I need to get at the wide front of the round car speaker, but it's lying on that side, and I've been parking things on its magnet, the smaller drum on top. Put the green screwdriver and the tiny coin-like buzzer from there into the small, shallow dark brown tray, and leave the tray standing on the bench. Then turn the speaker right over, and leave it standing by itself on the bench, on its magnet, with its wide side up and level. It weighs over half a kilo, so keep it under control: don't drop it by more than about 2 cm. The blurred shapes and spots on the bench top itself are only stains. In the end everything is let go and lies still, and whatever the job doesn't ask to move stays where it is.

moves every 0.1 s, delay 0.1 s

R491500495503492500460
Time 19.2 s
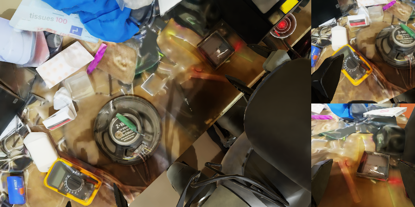C578 R546673312423527558560497580075e611643256 L470657239472556578593497536082e513655195

R481500490506485500460
R474500486509480500460
R473500485509479500479
R473499484509479500491
R473499484509479499500
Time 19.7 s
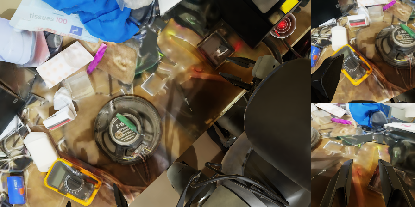C578 R535672307410520539537488592029e611648262 L470657239472556578593497536082e513655195

R472499484509479499500
R472500484509479499500
R471500483509479499500
R471500483509479499500
R471499483509479498500
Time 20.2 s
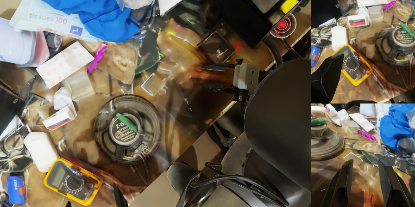C578 R522670300402515511506473596029e607657274 L470657239472556578593497536082e513655195

R471500483509480498500
R471500483510480497500
R471501483511481496500
R472501483511481496500
R473501483511481495500
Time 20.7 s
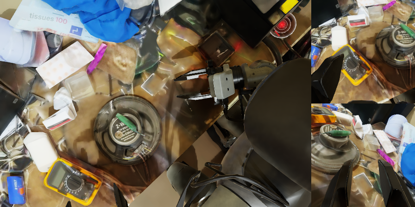C578 R507669292404519479473457586029e595664289 L470657239472556578593497536082e513655195

R473500483512481495500
R474499483513482495500
R476500484513483495500
R477500484513483495500
R479499485514484495500
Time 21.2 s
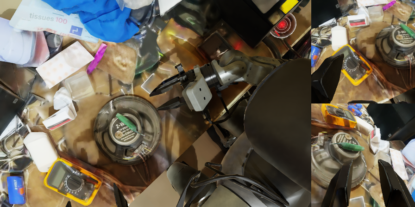C578 R496668284415531457448445565029e579664301 L470657239472556578593497536082e513655195

R480499486515484494500
R482499488516485494500
R483499489517486495500
R485499491517487495500
R486498492517487495500
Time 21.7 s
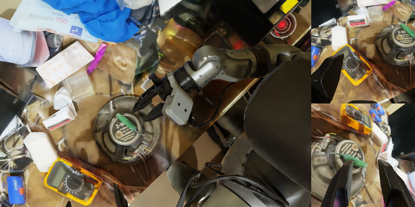C578 R489667277429547448432438538029e565660308 L470657239472556578593497536082e513655195

R487498494518488495500
R488498496518488496500
R489499498519489496500
R490498499519489497500
R490497500519489497500
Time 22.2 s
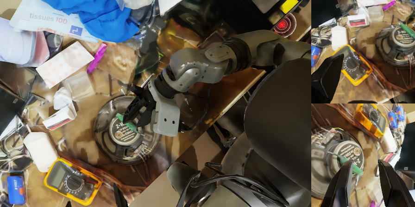C578 R485668273445568451421438502029e551651312 L470657239472556578593497536082e513655195

R491497502519489497500
R491497503520489497500
R492497504520490497500
R492497506520490497500
R493496507520490497500
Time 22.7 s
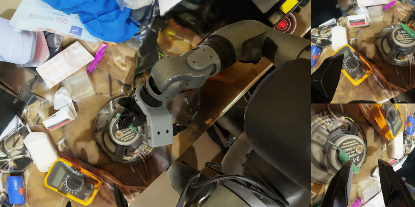C578 R484669273458583462419447473029e543642311 L470657239472556578593497536082e513655195

R493496508520490497500
R493497507519490497500
R494498508519491497500e484471495
R494497508519491497500e485469493
R496498507519491496500
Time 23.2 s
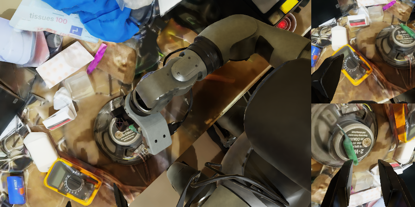C578 R483671275469594484424465445029e536634308 L470657239472556578593497536082e513655195

R497500506518491495500
R498500506518490495500
R497500506518491495500
R497500505518491496500e489478482
R497500505517492496500e490478481
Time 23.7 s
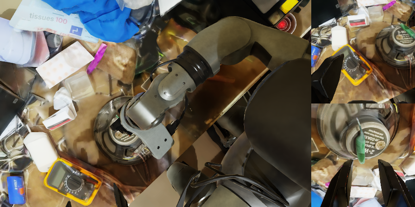C578 R484674276480598509435494424029e531626302 L470657239472556578593497536082e513655195

R498499505512495497500
R497498502505499499500
R494494502
R493492501
R493491501500501503500
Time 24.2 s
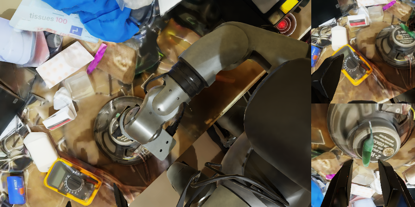C578 R485676277484597516438502422029e529623299 L470657239472556578593497536082e513656195

R493490501500501503500
R493490501499501503500
R493490500499502503500
R493490501499502503500
R493490501499502503500
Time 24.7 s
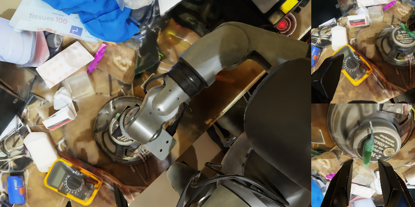C578 R485676277484597516438503422029e529623298 L470657239472556578593497536082e513656195

R493490500499502503500
R493490500499502503500
R493491500499502503500
R493491500499502503500
R488496503499502503500
R483501505499503503500
R485506505499503503500
R489508505500503503500
R492505504500502503500
R492502503500502503500
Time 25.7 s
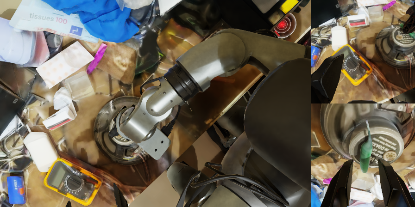C578 R483681277484598515437502422029e528625296 L470657239472556578593497536082e513656195

R492497503500502503500e499493497
R493494502500502503500e498492497
R494493502500502502471
R494493501499502502471
R494492502500502502484
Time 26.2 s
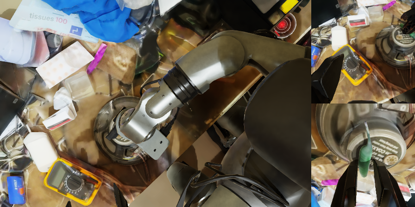C578 R483683278483597515437502422012e528624296 L470657239472556578593497536082e513656195

R494492502500502502488
R494492502500502502488
R494492502500502502488
R494480502
R494468502
R501476510495503502490
R510491518491505501490
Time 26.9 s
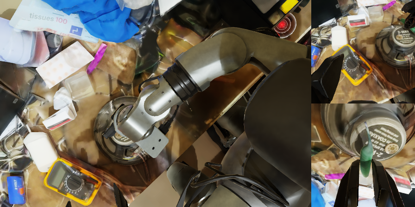C578 R483677282484598515435501424012e530623300 L470657239472556578593497536082e513656195

R518502525489508501490
R520503523489508502490
R521503523490508502490e523497534
R520502523491509503490e525497530
R522503523492510502490
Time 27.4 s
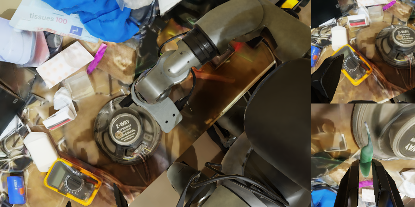C578 R495681294487599504424493435012e540623315 L470657239472556578593497536082e513656195

R523503523493511502490
R523501523494512502490
R523501523495513502490
R523500523496513502490
R523499523497514501490
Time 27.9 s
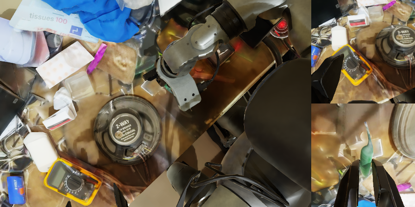C578 R509685306489599499413490452012e553624324 L470657239472556578593497536082e513656195

R524498523498514501490
R524498523499515500490
R525497524501515500490
R525496524501515500490
R526496525502516500490
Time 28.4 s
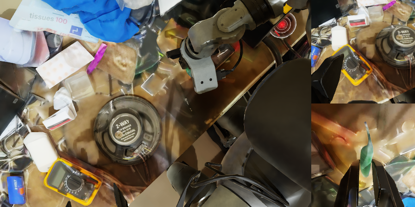C578 R521686315493600500404493471012e565623328 L470657239472556578593497536082e513656195

R526496524502516499490e528499502
R514496515502511500490e518501501
R510495515503510501490
R507494516504509502490
R512496518504510501490
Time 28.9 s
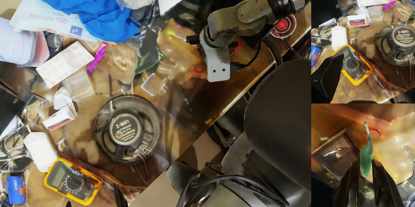C578 R533688322498600502400499490012e574623329 L470657239472556578593497536082e513656195

R506496513503507501490
R504497511502506501490
R503498510502505501490
R505499510502506501490
R503499510503505501490
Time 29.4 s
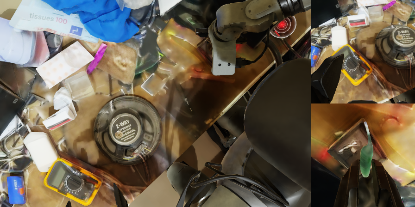C578 R537688325501600504400501499012e578622328 L470657239472556578593497536082e513656195

R502498510502505501490
R501498509502504501490
R502498509502505501490
R501498509502504502490
R499497508502503502490
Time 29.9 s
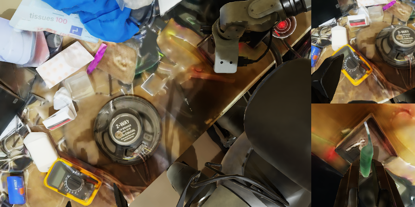C578 R540689327503600505400503504012e579622328 L470657239472556578593497536082e513656195

R497496506502502502490
R496496505502501502490
R495496505502501503490
R495496505502501503490
R495496505502501502490
R495495504
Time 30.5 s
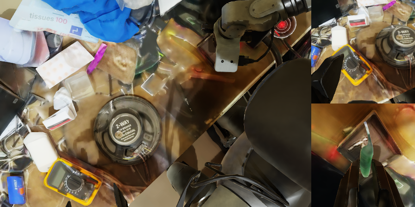C578 R541690327503600505400503505012e580622328 L470657239472556578593497536082e513656195

R495495504
R494495504501500503490
R494495504501500503490
R494495504502500503490
R495495505502501502490
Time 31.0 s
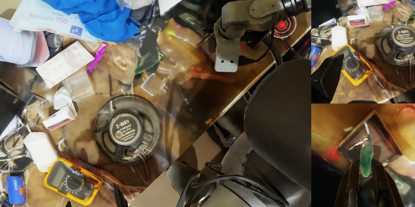C578 R541690327504600505400503505012e579623328 L470657239472556578593497536082e513656195

R495495505502501502490
R492500508502502503490
R489505512502504503490
R490510512502504502490
R492511509502503502490
R495508507502501502490
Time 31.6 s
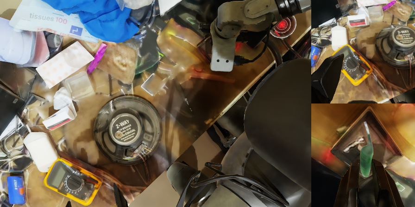C578 R540694328504600504400504509012e578624328 L470657239472556578593497536082e513656195

R495505507502501503490
R494500507502500503490
R494498505502500503490
R494496506502500503514
R494496506502500503512
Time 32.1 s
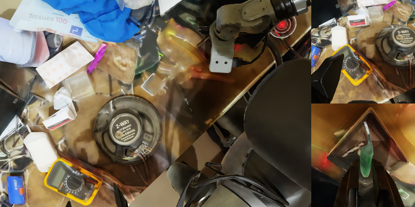C578 R540696329504600504400503508018e577626328 L470657239472556578593497536082e513656195

R494496506502501502510
R495496506502501502500
R495496505502501502500
R494496505502501502500
R495483506502501502500
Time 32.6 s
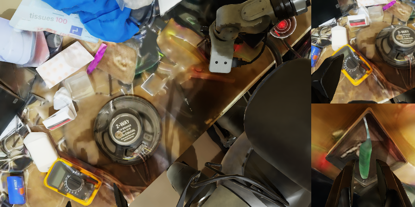C578 R540696329504600505400503508023e577625328 L470657239472556578593497536082e513656195

R495470505502500502500
R484469497499502504509
R473477486494503506509
R465486479492505507506
R462488479492506507500
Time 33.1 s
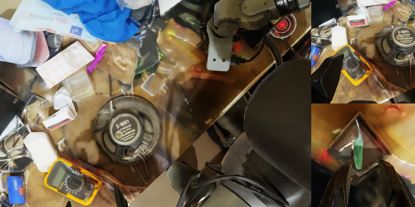C578 R533689323501600498401501510032e573624328 L470657239472556578593497536082e513656195

R460489480492507506500
R461488481493508506500
R461487480493509505500
R461487480494509505500
R461486479494508505500
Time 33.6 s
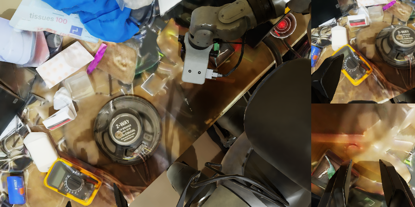C578 R520687313498599487402500518032e563627327 L470657239472556578593497536082e513656195

R462486480495508504500
R462485479496508504500
R462485479496509503500
R463484479496510503500
R463483478497510503500
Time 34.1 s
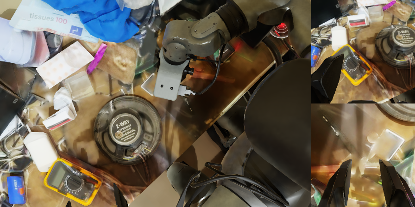C578 R505684300495598479404501527032e548629321 L470657239472556578593497536082e513656195

R464483478497509502500
R465483477497509502500
R466483477498510502500
R467483476498511502500
R467483475498511501500
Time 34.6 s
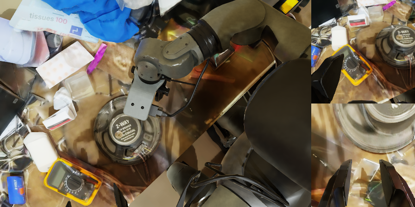C578 R492680288494597477407503537032e536628309 L470657239472556578593497536082e513656195

R468484474498511501500
R470485474499511502500
R474486476499511502500
R481488484499509502500
R484490488499508503500
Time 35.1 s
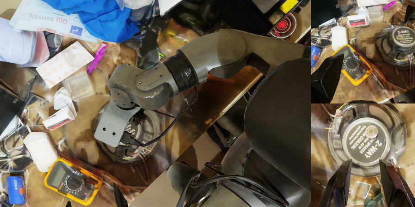C578 R483677276492597477411504546032e528626296 L470657239472556578593497536082e513656195

R486491489499507503500
R487491487500505503500
R488492491500505503500
R490493494500504503500
R493497497500503502500
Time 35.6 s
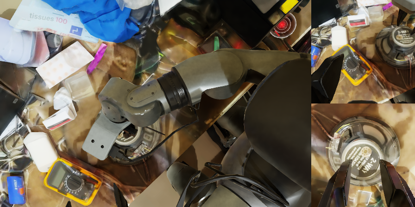C578 R479675271488597477414502551032e526625287 L470657239472556578593497536082e513656195

R495500500
R496503502
R496504503
R497504503
R497501503
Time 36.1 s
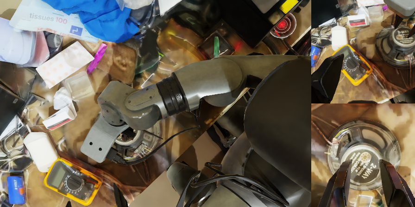C578 R479677270488596476415503552032e526625285 L470657239472556578593497536082e513656195

R497499503
R497498503
R497497502
R497497502
R498497502
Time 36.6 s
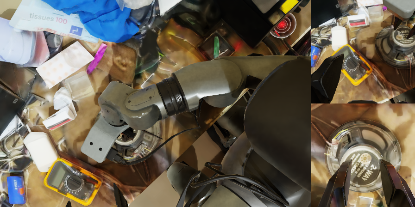C578 R479678270488596476415503552032e526626285 L470657239472556578593497536082e513656195

R497497503
R497496503
R497497503
R497497503
R497497503
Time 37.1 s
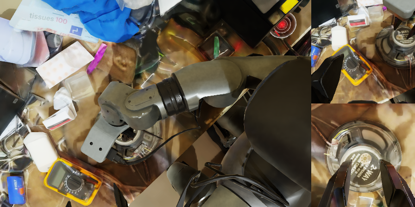C578 R479678270488596476415503552032e526626285 L470657239472556578593497536082e513656195

R497497502
R498497502
R498500503
R498503504
R498506505
R498506505
R498505505 Le505492493
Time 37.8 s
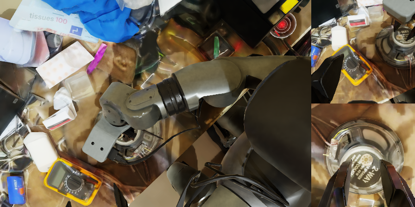C578 R479681270488596475415503553032e526627285 L470657239472556578593497536082e513655195

R497503504 Le506491491
R496502504 L500503505501503500500
R496502504 L498506508502504500500
R497501504 L498511510501504499500
R497500504 L498513510502504499500
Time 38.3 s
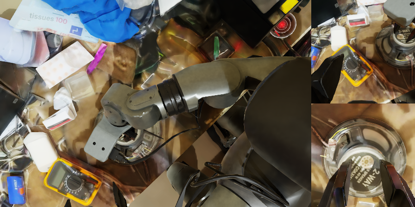C578 R479682270488596475415503552032e527628285 L469659240474556579594497534082e514654194

R498500504501501502467 L497513510502503500500
R498500504501501502467 L497514509502503500500
R500499501501501500480 L498513509501503500500e503502501
R500500500501501499486 L499514509501503500500e504502501
R500500501501501499486 L500513510502504501500
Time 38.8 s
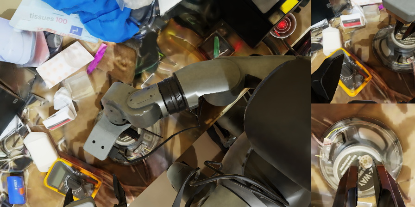C578 R478683271486596477415500553014e527629286 L468666245478554581596495529082e515657195

R500500501500500500486 L502512512504504501500
R500494501 L502512511503504501500
R500488501 L503512510503503502500
R500483501 L504512510503503502500
R498480501 L505512510503503502500
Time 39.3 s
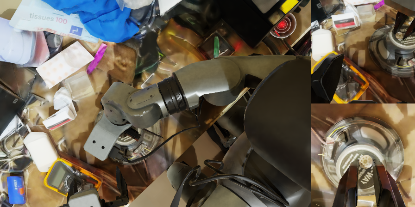C578 R479681272487596477415501553014e527628287 L470671249481550585597494525082e518659197

R499484505500501500490 L506511511503504503500
R501489509498501500490 L507510511504504503500
R503493513498501500490 L508509510504504503500
R505495514498501500490 L509509510504503503500
R506496512498501500490 L511509510504504503500
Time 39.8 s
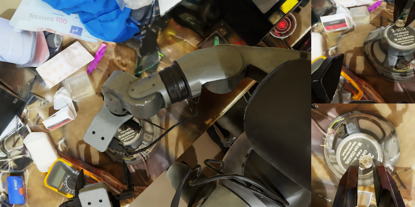C578 R481678276488596475416504554014e528627293 L473676253484544589598496520082e523662200

R506497513498501500490 L512509509504504503500
R506497513498501500490 L513508509504505503500
R506497512 L514507509504505502500
R506497512498500501490 L515506509505506502500
R506497512498500501490 L516506508505506502500
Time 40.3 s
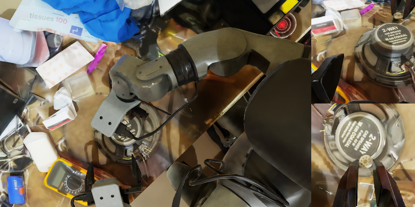C578 R485679282490596472417507555014e530628300 L477679256487538592599497515082e527664202

R506497513498501501490 L516507508505507502500
R506496511 L516506507505506502500
R506496511498501501490 L512505510504505501500
R506497511 L508504512503504501500
R506497511498501502490 L504504515501503500500
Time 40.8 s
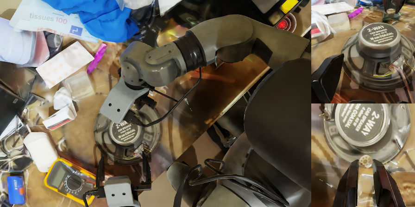C578 R490680288490595470418510557014e535630308 L482683260493533594600498508082e530665205

R506497511 L503504517
R506497511499502502490 L502502512
R505496511499502503490 L503501507
R506496511498502503490 L502499503
R506496511498502503490 L502498503
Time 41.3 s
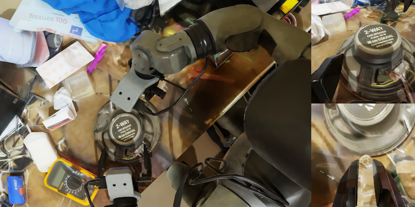C578 R495682293490594468420512558014e539632313 L482684263494533594600497507082e529666206

R505495511499502503490 L502498503
R503495509499501503490 L502498503
R503495510499502503490 L502498503
R504495510499502503490 L502498503
R505495511499502504490 L502498503
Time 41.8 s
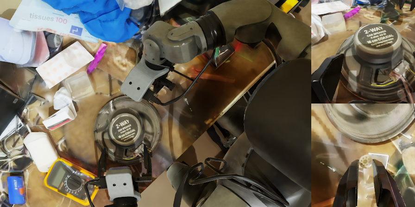C578 R499683297490594467421513560014e544633317 L482684263494533594600497507082e529666206

R504495510499502504490 L501498502
R504495510500503504490 L501498502
R504495510500503504490 L501498501
R505495512500503504490
R505495512500503504490
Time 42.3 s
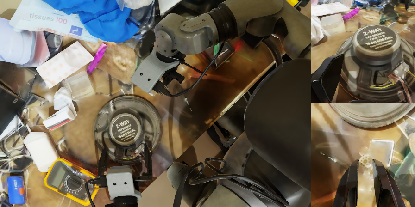C578 R505685302488594467423513563014e550635321 L482684263494532594600498507082e529666206

R505495512500503504490
R503494510500502504490
R503494510500503504490
R503494511501503504490
R505495512501504504490
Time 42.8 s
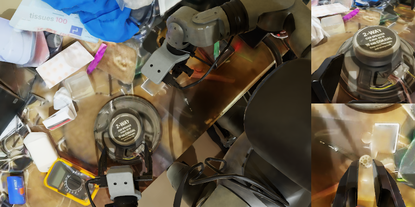C578 R510686306487594467426513566014e556635324 L482684263495532594600498507082e529666206

R504495512501503504490
R504494511501503504490
R504494512502503504490
R505494512502504504490
R505495513502504503490
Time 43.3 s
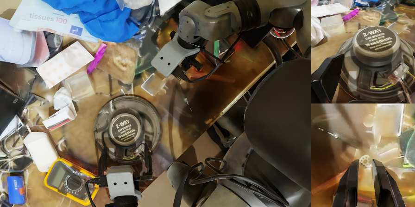C578 R515688310485594469429512569014e562636325 L482684263495532594600498507082e529666206

R505494513502504503490
R504494512502504504490
R504494512502504504490
R505494512503504504490
R505494513503504504490
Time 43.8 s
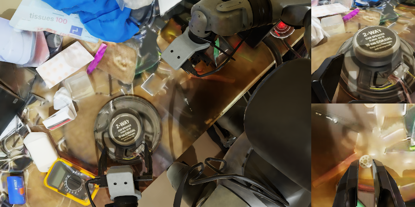C578 R521689314484595472433511574014e569636326 L482684263495532594600498507082e529666206

R506494513503504504490
R505494513503505504490
R504494513504504504490
R503494512503504503490
R503494512503504503490
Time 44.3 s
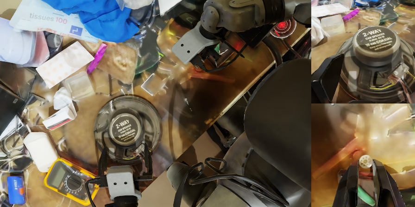C578 R526689318483595475437509577014e574635327 L482684263495532594600498507082e529666206

R501494511503503503490
R501493510503503504490
R500493509503503504490
R500494510503503503490
R499494509503503503490
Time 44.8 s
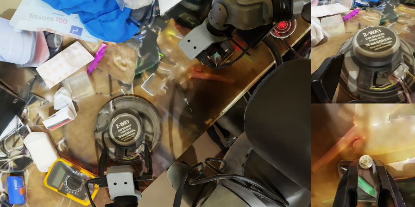C578 R529690320482596478440507580014e578635327 L482684263495532594600498507082e529666206

R500494510503503503490
R500494509503503503490
R498494509503502503490
R498494508503502503490
R498494508503502503490
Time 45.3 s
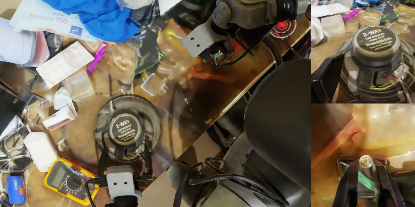C578 R532690322482596480442506581014e580634327 L482684263495532594600498507082e529666206

R498493508503502503490
R498493508503502503490
R498494508503502503490
R498494508502502503490
R498494508502502503490
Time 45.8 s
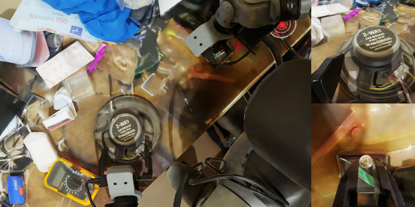C578 R533690323481596481443505582014e581634326 L482684263495532594600498507082e529666206

R498494508503502503490
R498494508503503503490
R498494508503502503490
R498494509503502502490
R496493508502502502490
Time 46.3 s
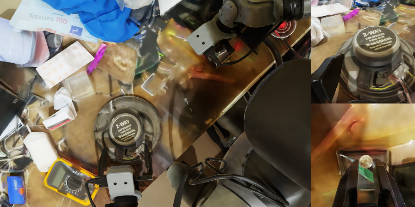C578 R534691324481597482445504583014e582634326 L482684263495532594600498507082e529666206

R495493507502501503490
R495493507502501503490
R495493507503501503490
R495494506502501503490
R495494506502501503490
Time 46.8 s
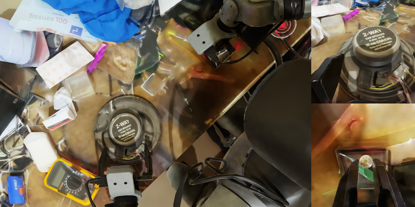C578 R534691324481597482445504583014e582634326 L482684263495532594600498507082e529666206

R495494506502501503490
R495494507502502502490
R495493506502502502490
R495494506502501502490
R494493506502501503490
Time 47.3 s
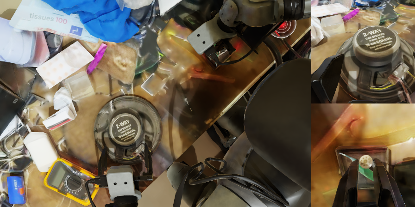C578 R535691324481597482445504584014e583634326 L482684263495532594600498507082e529666206

R494493506502501503490
R494493506503501503490
R494494506503501503490
R493496510502501503490 L499502505
R492499514502501503490 L499504510
R493505513502501503490 L499506514
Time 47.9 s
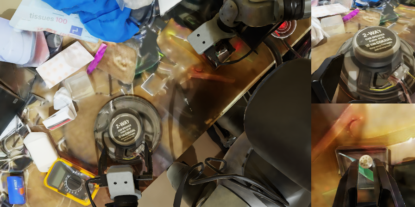C578 R534692325480596482446505584014e582634326 L482684265494532595600498506082e529667207

R494509510503500502490 L499508515
R495509508503500502490 L499507515
R496507508503501502490 L500507515
R496502508503501503490 L500507515
R495498507502501503490 L500506515
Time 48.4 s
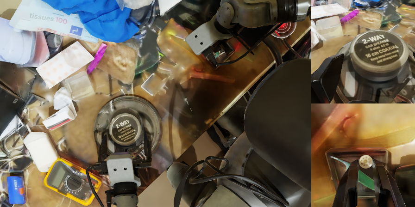C578 R534696325480596482445505583014e582636326 L482686272494532595600498507082e527669210

R495495507502501502490 L500505510
R495495507502501502490 L500504509
R495495507503501502490 L500504510
R495495507503501502490 L499503511
R495495507503501502514 L500503507500500500460
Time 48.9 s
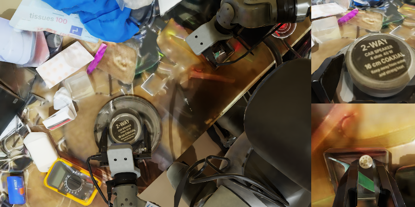C578 R534697325481596482445505584014e582637326 L482688276494532594600498507082e526670212

R494494506502500503508 L500502503500500500460
R494494506502500503506 L499501501500500500460
R495494506502500502500 L500501501500500500460
R496495506502501502500 L500501501500500500460
R496495506502501502500
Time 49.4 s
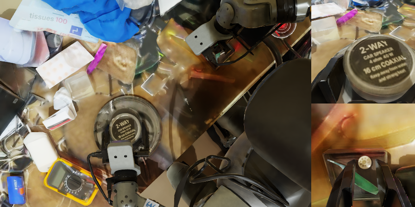C578 R534696326480596482445504583022e582636326 L482688276495532594600498506072e526670213

R497492506
R497489506
R497487505
R495487504
R496488504
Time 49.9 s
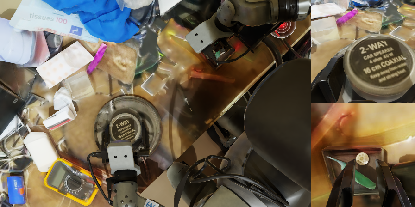C578 R534694327480597483445503583022e582635326 L482688276495532594600498506072e526670213

R496488503
R496488503
R496489503
R496490504
R496490504
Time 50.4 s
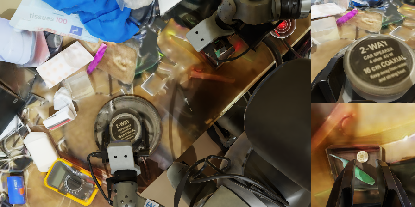C578 R534692326480597483445503583022e582634326 L482688276495532594600498506072e526670213

R496490504
R496490504
R496490504
R496490503
R496490503
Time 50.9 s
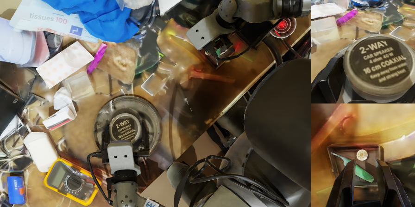C578 R534690326480597483445503583022e582633326 L482688276495532594600498506072e526670213

R496490503
R496490504
R496490504
R496491504
R496492504
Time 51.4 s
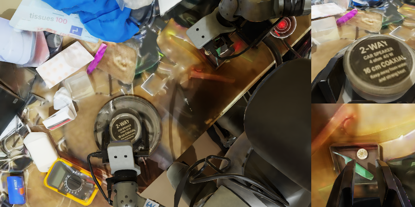C578 R534688327480597483445503583022e582632327 L482688276495532594600498506072e526670213

R496493504
R496494504
R497494504
R497494504
R496494504
R496495503
R496495503
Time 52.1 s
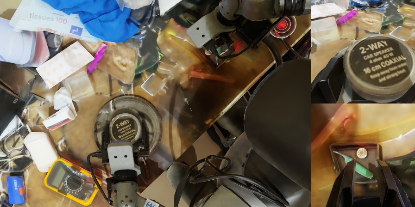C578 R534688327480597483445503584022e582632327 L482688276495532594600498506072e526670213

R496495503
R496495503
R496495503
R497495503
R498497502
R499498501
hold
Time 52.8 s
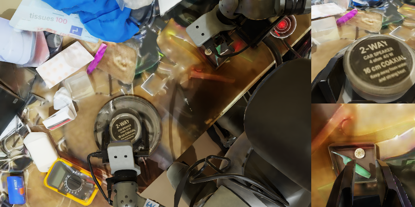C578 R533687327478596484445502584022e582631327 L482688276495532594600498506072e526670213

hold
R496495498500498501500 L499495501
R493492494500496502500 L499489501
R492490491500495503500 L499484501
R492490489500494503500 L499480501
R491489490500494503500 L499476502502501503490
R490489491500494503500 L500473503504501503490
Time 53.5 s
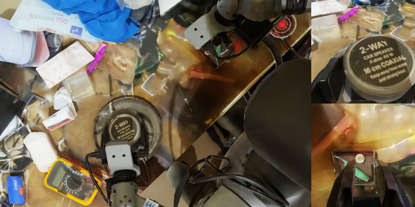C578 R530683324476596483440499580022e581630327 L482686275494536593600496508072e525670212

R491489491499494503500 L501474508502502509490
R491489491499494503500 L501476512501502514490
R490489491500494504500 L501479516499503520490
R490489491500494504500 L501481517498502522490
R490488492500494504538 L501480518499502525490
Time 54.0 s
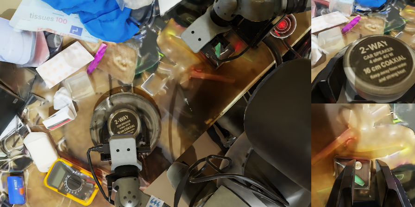C578 R526678321473594481433496574022e579629328 L482680278489539592599511507072e524670212

R490488493500494504538 L501478519501503526490
R490488492501494504525 L501478518502503528490
R490488492501494504506 L502478518502503528490
R490488492501494504500 L503478517503502529490
R490489493500495504500 L503478516503502529490
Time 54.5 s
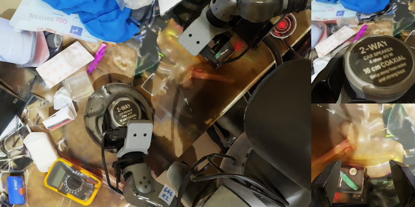C578 R521672318469593480427490568059e577627328 L482676284477535591589546505072e524670212

R490488492501495504500 L503479515503502529490
R490488492501494504500 L503480514504503529490
R490488492501494503500 L504481513504503528490
R491488493501495503500 L505483511504503528490
R491488493501495504500 L506482511505503528490
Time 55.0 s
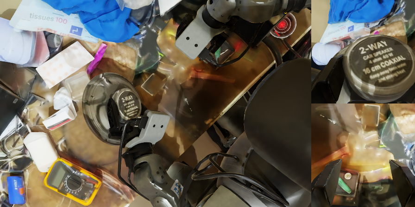C578 R517667315466592479422485561059e574626329 L482672288468526591567575503072e525669210

R491489493501495504500 L507483510506504528490
R490488492501495504500 L508483509506505528490
R490487491501495504500 L509484508506506527490
R491487492501495504500 L509484507507506527490
R492488492501495504500 L509484505507507526490
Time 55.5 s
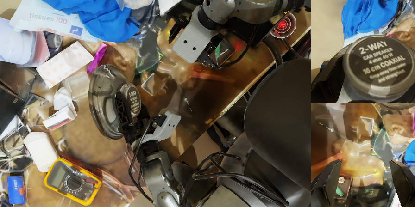C578 R514662312463590478419480556059e572624329 L483671290466513593539592502072e524668209

R491488492502495504500 L510484504508507526490
R491488491502494504500 L510485503508508526490e495499498
R491488492502495503500 L510485502509508525490
R492488492501495503500 L509485500509509525490
R491488492501495503500 L506484499510509524490
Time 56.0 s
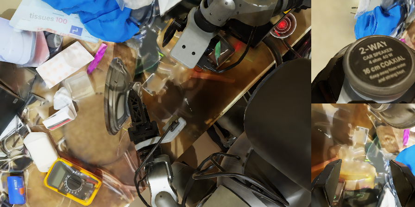C578 R510657308460589477416475548059e568622329 L487669290476497597506600504072e521667207

R492488492501496503500 L506483499510509524490
R491488492502496504500 L506484498510510523490
R491488493502497503500 L505484497510510523490
R491488493502496503500 L504484497510510523490
R491488492502496503500 L504484496511510522490
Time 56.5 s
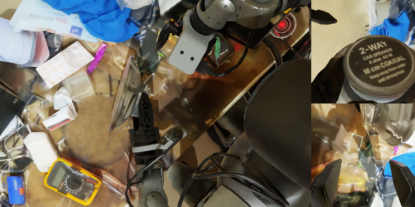C578 R507652304457587477414469541059e565620328 L490667290495485599476596513072e516666206

R491489494501496503500 L501485497509507515490
R491489494502497503500 L499487499507503508490
R493493497 L497487500506500503490
R493493497501499502500 L497486500506500503490
R493494497501499502500 L497486500506500502490e493497499
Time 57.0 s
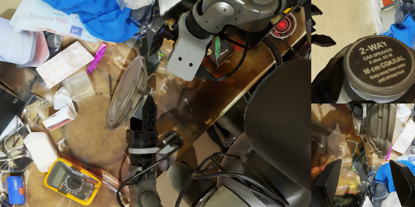C578 R504648301456586476413465536059e561618327 L492667289503482598467593518072e513665205

R492493497502498502500 L497486500506500502490e492497499
R493493497502498502500 L496485501506499502490
R494494498 L495484501507499501490
R494495497501499501500 L495484501507499501490
R494495498 L496484501507499501490
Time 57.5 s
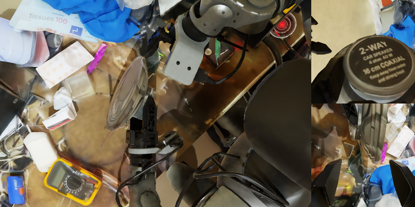C578 R502645299455586476413463532059e559617327 L492667289504483598466592518072e512664205

R494496498501499501500 L496485500507499501490
R495496499 L496485500507499501490
R495497499502499501500 L496485500507499501490
R495497499 L496485500507499501490
R495497499 L496485500506499501490
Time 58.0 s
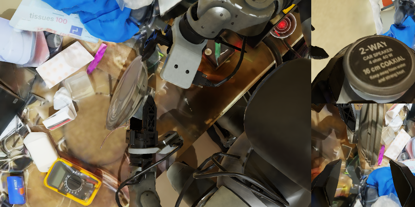C578 R500644297455586476412462529059e557615326 L492667289504482598466592518072e511664205

R495497500501500501500 L497485500506499501490
R496498501 L497485501506499501490
R496498501 L497485500507499501490e493498500
R496497499501500501500 L496485500507500501490e493497500
R495497499 L496485500507500501490
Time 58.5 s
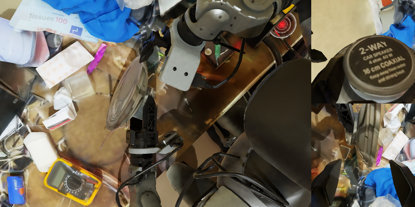C578 R499643296454586476412461528059e556615325 L492667289504483598466592517072e511664205

R496498499501500500500 L496484501507499501490
R496498500 L496484501507499501490
R496497500501499500500 L496484501507499501490
R495497500 L496485501507499501490
R495498500 L496485501507499501490
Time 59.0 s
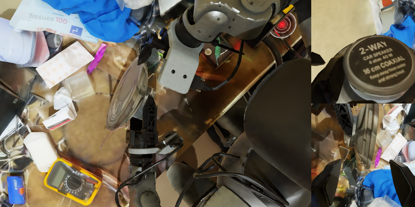C578 R499642295455586476412461526059e555614325 L492667289504482598466592518072e510663205

R496499500 L496485501506499501490
R497499501e501495499 L496485500506499501490
R497499502e501495500 L496484500506499501490
R499500502 L496484500507499501490
R499501502 L496484500507499501490
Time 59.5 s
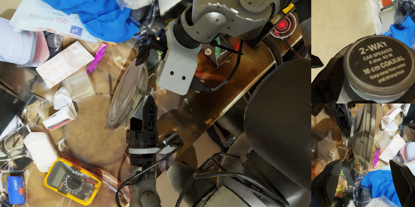C578 R498641295455586476412460525059e555612325 L492667289504482598466592518072e510663205

R498500502 L496485500507499501490
R498500502 L496485500507499501490
R498500502 L496485500506499501490
R498500502 L496485500506499501490
R498500502 L496485500506499501490
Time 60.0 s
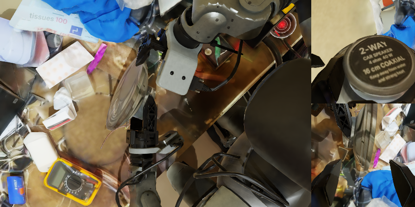C578 R498641295455586476412460525059e555612325 L492667289503482598466592518072e510663205

R498500502 L496485500507499501490
R498500501 L496485500507499501490
L496485500506499501490
L496485500506499502490
L495485500506499502490
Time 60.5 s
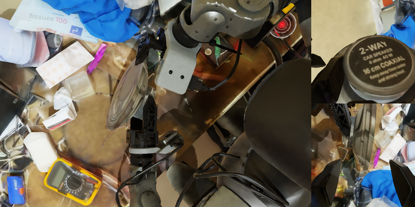C578 R498642295455586476412461526059e555613325 L492667289503482598466592518072e511664205

L496485500506499502490
L496485500506499501490
L496485500506499501490
R497507500 L496485500507499501490
R495514500500502499500 L496485500507499501490
R493519498 L496485500507500502490
R493520499 L496485500506499502490
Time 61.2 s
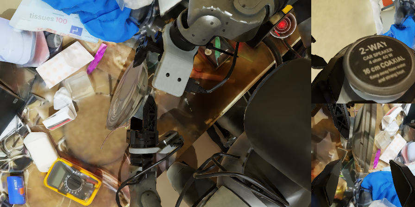C578 R496645294455586477412461527059e553614324 L492667289503482598466592518072e511664205

R495514500 L495486500506499502490
R495512499 L496485500506499502490
R494511498 L496485500506499501490
R494512497 L496485500506499501490
R496508499 L496485500506499502490
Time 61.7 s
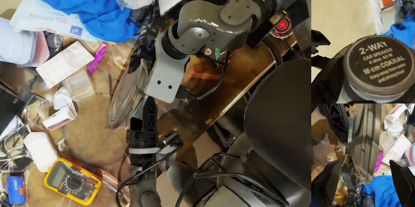C578 R493651294455586477412461527059e551617323 L492667289503482598466592518072e511663205

R497507499 L496485500506499502490
R497507499 L496485500506499501490
R497508498 L496485500506499501490
R497508498 L496485500506499501490
R497508498 L496485500507500501490
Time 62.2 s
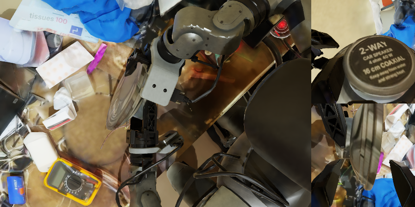C578 R492654293455586477412461528059e550619323 L492667289503483598466593518072e511664205

R498505498 L496485500507500502490
R499503499 L496485500507499501490
R500501499500500499460 L496485500506499501490
R501501499500500499460 L496485500506499502490
R501501499500500499460 L496485500506499502490
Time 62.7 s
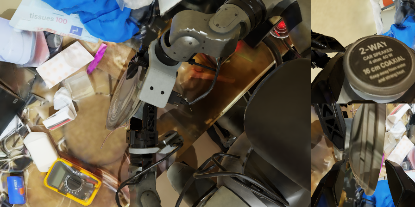C578 R491655293455587478412462528027e549620323 L492667289503482598466592518072e510664205

R501500500500500500473 L496485500506499502490
R501500499499500500475 L496485500506499502490
R501500499499500500475 L496485500506499502490
R501500499500500500475 L496485500506499502490
L496485500506499502490
L496486500506499501490
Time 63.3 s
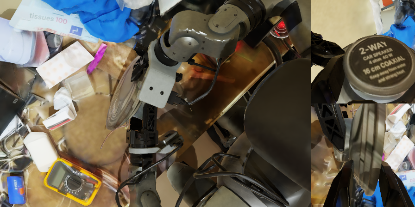C578 R491655293455586478412461528026e549620322 L491667289503482598466592518072e510663205

L497487500506500501490
R502502499 L498489500505500500490
R502502499 L498489500505500500490
R502502499 L498489500505500500490
R502502500 L498489500505500500490
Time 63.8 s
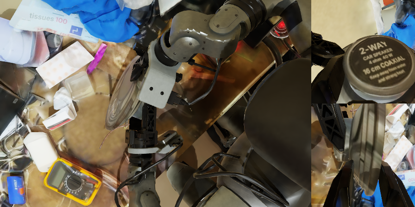C578 R491654293454586478412461528026e549619322 L491666289503482598465592518072e510663205

R502502500 L498489500505500500490
R502502500 L498489500505500500490
R502502500 L498489501505500500490
R502502500 L498490500505500500490
R502503500 L498491500505499500490
R502503500 L498491500504499500490
R502503500 L498492500504500500490
R502503500 L498492500504500500490
R502504500 L499492500504500500490
R502504500 L499492500504500500490
R502504500 L499492500504500500490
R503504500 L499492500504500500490
R503504500 L499492500504499500490
R502504500 L499492500504500500490
R502504500 L499493500504500500490
R503504500 L499493500504500500490
R503504500 L499494500503500500490
R503504500 L499494500503500500490
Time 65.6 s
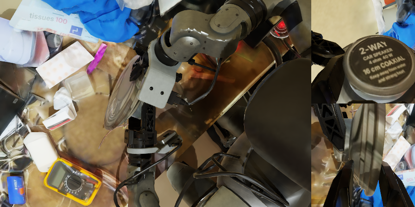C578 R491653293453585478413459528026e549619322 L491665289503481598465592519072e510663205

R503504500 L499494501503500500490
R503505500 L499494501503500500490
R503505500 L500494501503500500490
R503505500 L500494500503500500490
R503505500 L500494500503500500490
R503505500 L500494500503500500490
R503505500 L500494500503500500490
R503502500 L500499500503500500490
R503498500 L500504500
R503499500 L500504500502500500514
R503501501499500497490 L500506500500499501510
R503503502499501497490 L500507501497499501509
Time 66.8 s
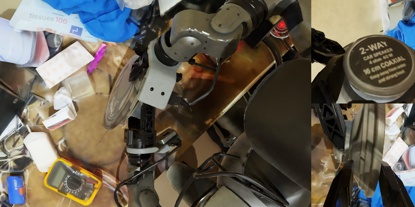C578 R490652293452585478413458527026e549618322 L491663289503473596467590527082e510664205

R503503501499500497490 L500511502495499501500
R504503501 L501512501494500501500
R504503501 L500512501494500501500
R504503501 L500513495494500502500
R504503501 L500515490494500501500
R503503501 L500516485494500501500
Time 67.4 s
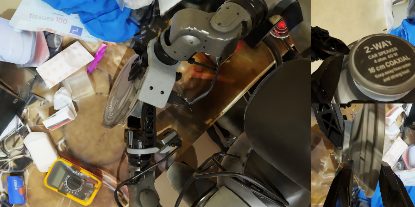C578 R491652292454586477412459526026e549619322 L491663288504472596467590528082e511664205

R502503502 L498517483494499501500
R501502503 L498517483494499501500
R500501503 L499519483493499501500
R499500503 L499520483492499501500e499488487
R498499503 L500521484491500500500e498488488
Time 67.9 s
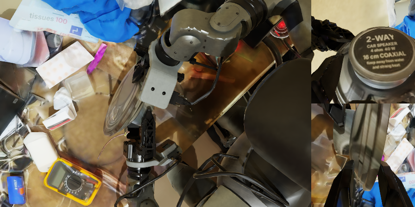C578 R492653292457587476411463526024e549620323 L490663280503469595465589530082e512661201

R495503503503499509490 L499522485491500499500
R492507504506497517490 L499524485490499497500
R489509506509496524490 L496522484490500497500
R487506505510495527490 L495516484491501496500
R487505503510495528490 L495514485492502496500
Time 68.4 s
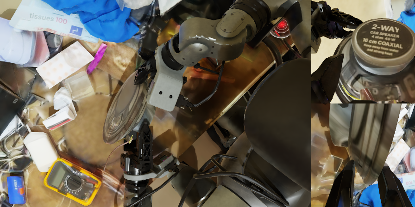C578 R491660294441578480420444520022e554626325 L487664274501471596464589528082e511657197

R489505500510494527490 L497514485492502495500
R492506498508495526490 L497514484492502496500
R493505497507495526490 L497512484493503495500
R496504496506495524490 L498512484494503496500
R498503495506495522490 L498512484494503496500
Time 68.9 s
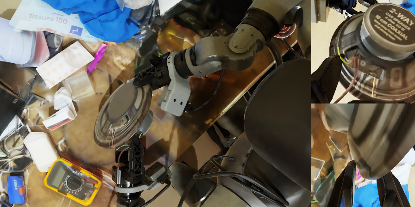C578 R490666294422561483437423512020e562634326 L483663269500471596464589527082e509653195

R501503494505496520481 L499514483493502496500
R503502490504495519483 L496518484490502496500
R504500491503495518485 L494521484488500497500
R505499487502494518486 L491523483486499498500
R505498485502493517486 L491524482486498498500
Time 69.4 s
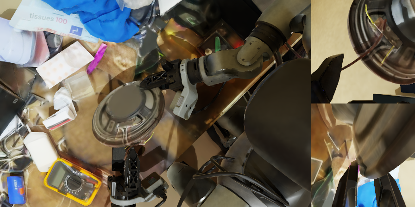C578 R493673295412546487453412506015e569641325 L482660262504465594466588534082e508651193

R506497485502493516490 L490524483486498499500
R507496486502493516490 L490524482487498499500
R508496485501493516490 L490524482487498499500
R509497484501493515490 L493525487486498498500
R509495484501494515490 L495527492485499497500
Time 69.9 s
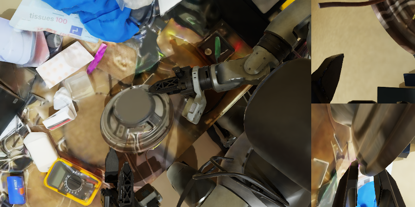C578 R498678293407533484467406501013e574645323 L479658256505462592462585537082e507649192

R509493487501495516487 L497529496484499496500
R510493487502495517488 L498530496483499495500
R506497488501495513488 L499530497483499495500
R503501489500495509490 L499529497483499495500
R500506490498496505490 L499529498484498495500
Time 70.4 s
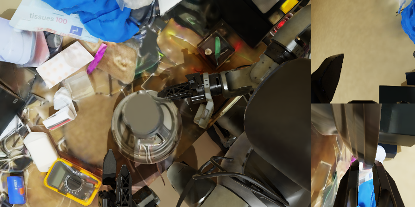C578 R501679292403520484481402496013e577648321 L479658256505462592462585537082e507649192

R501511491498496503490 L499529498484498495500
R501513490498497501490 L498529497484498496500
R501511490498497501490 L498529497484498496500
R502510491497497500490 L498529497484498495500
R502510489497496499490 L498529497484499495500
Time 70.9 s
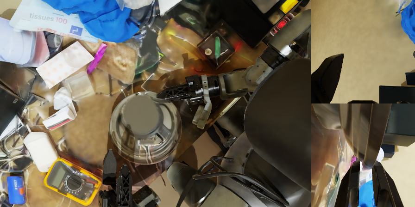C578 R500682293402515484486401495011e577651319 L479658256505462592462585537082e507648192

R503510488497496498522 L498529497484499495500
R503511487496496497522e502507494 L498530497483498495500
R503507488496497499528e503507495 L499530497483498495500
R500502494498498501513 L498529497484498496500
R499499494499498502516 L498528497484499496500
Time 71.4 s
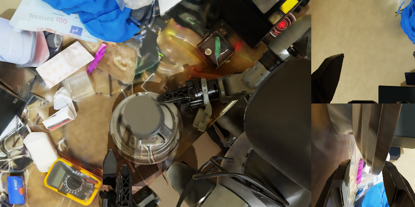C578 R501687291403518482482402497042e577653318 L479658256505463593462585536082e507648192

R500500494499498501511 L498528497484498496500
R501500494499498501507 L498529497484498495500
R501500494 L498529497484498495500
R507500495 L498529497484498495500
R513499497 L498529497484498495500
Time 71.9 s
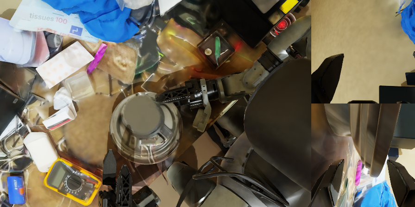C578 R501686290403516481484401497053e577652318 L479658256505463593462585537082e507648192

R517498498 L498529497484498495500
R517498496 L498529497484498495500
R515497494 L498529497484498495500
R514496493498498500500 L499524498487499497500
R513496493498498501500 L500516499491500498500
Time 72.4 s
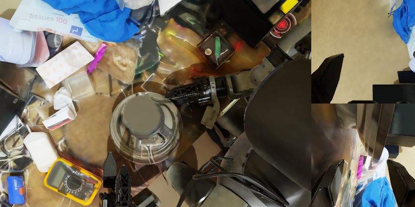C578 R507687293403519482482402496053e581651318 L478663256503471596464589528082e507648192

R511495492497497501500 L501509500495500499500
R510494492497497502500 L501506500496500499500
R509494493497497502500 L501506500497500499500
R508495491497497502500 L501505500
R506494492497498501500 L501505500
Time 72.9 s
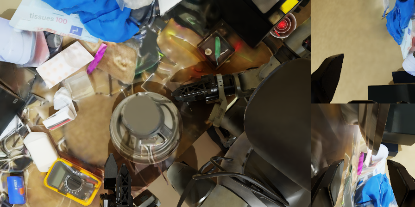C578 R510686294403518483482402496053e584649319 L478664256502473596465590526082e507648192

R506493491497498501500 L501505499
R505493492498498501500 L500505499
R505494492498497501500 L500505500
R505494492498497501500 L500505500
R505494492497498501500 L501505500497500500500
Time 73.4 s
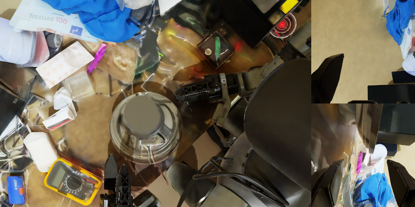C578 R512685294403518482482402496053e586648319 L478664255502473596465590526082e507648192

R504494492497498501500 L501505500497500500500
R504494492497498501500 L501505500
R504494492497498501500 L500504500
R504493492497498501500 L500504500
R504493492498498501500 L500504500
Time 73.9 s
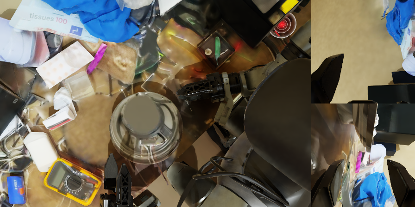C578 R513683294403518482482402496053e587647320 L478664256502473596465590526082e507648192

R505494493498498501500 L500504500
R505494492497498501500 L501505500
R505494492497498501500 L501504500
R504494492497497501500 L500503500
R503495492497497501500 L500502499
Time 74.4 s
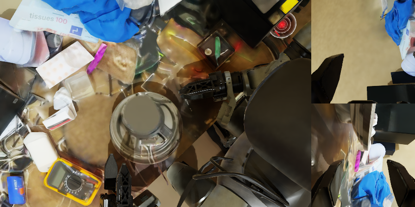C578 R514682294403518482482402496053e588646320 L478664256502475597464590525082e507648192

R502496492497498501500 L500502499
R501496491497498501500 L500502499
R501496492497498501500
R502497491497498501500
R501497491497498501500 L500502500
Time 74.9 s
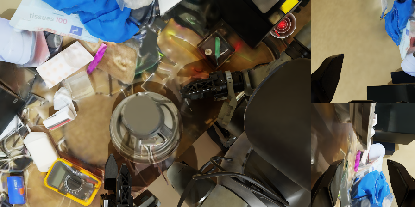C578 R514682294403518482482402496053e588645320 L478665256502475597464590524082e507648192

R501497492498498501500
R502497491497497501500
R502497492497497501500
R502496492497498501500
R501497493
R501497493
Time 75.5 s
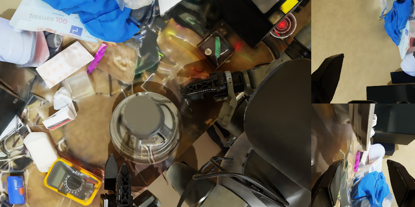C578 R514682294403518482482402496053e588645320 L478665256502475597464590524082e507648192

R502497493498498501500
R502497492498498501500
R502497492497498501500
R502497492497498501500
R502497492497498501500
R502497492497498501500
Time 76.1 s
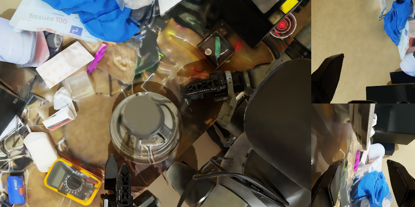C578 R514682294403518482483402496053e588645320 L478665256502475597465590524082e507648192

R502497493497498501500
R502497492497498501500
R502498493497498501500
R502498493498498501500
R502498493498498500500
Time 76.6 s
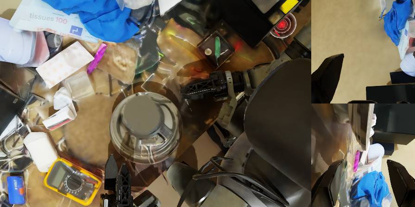C578 R514682294403517482483402496053e588645320 L478665256502475597465590524082e507648192

done
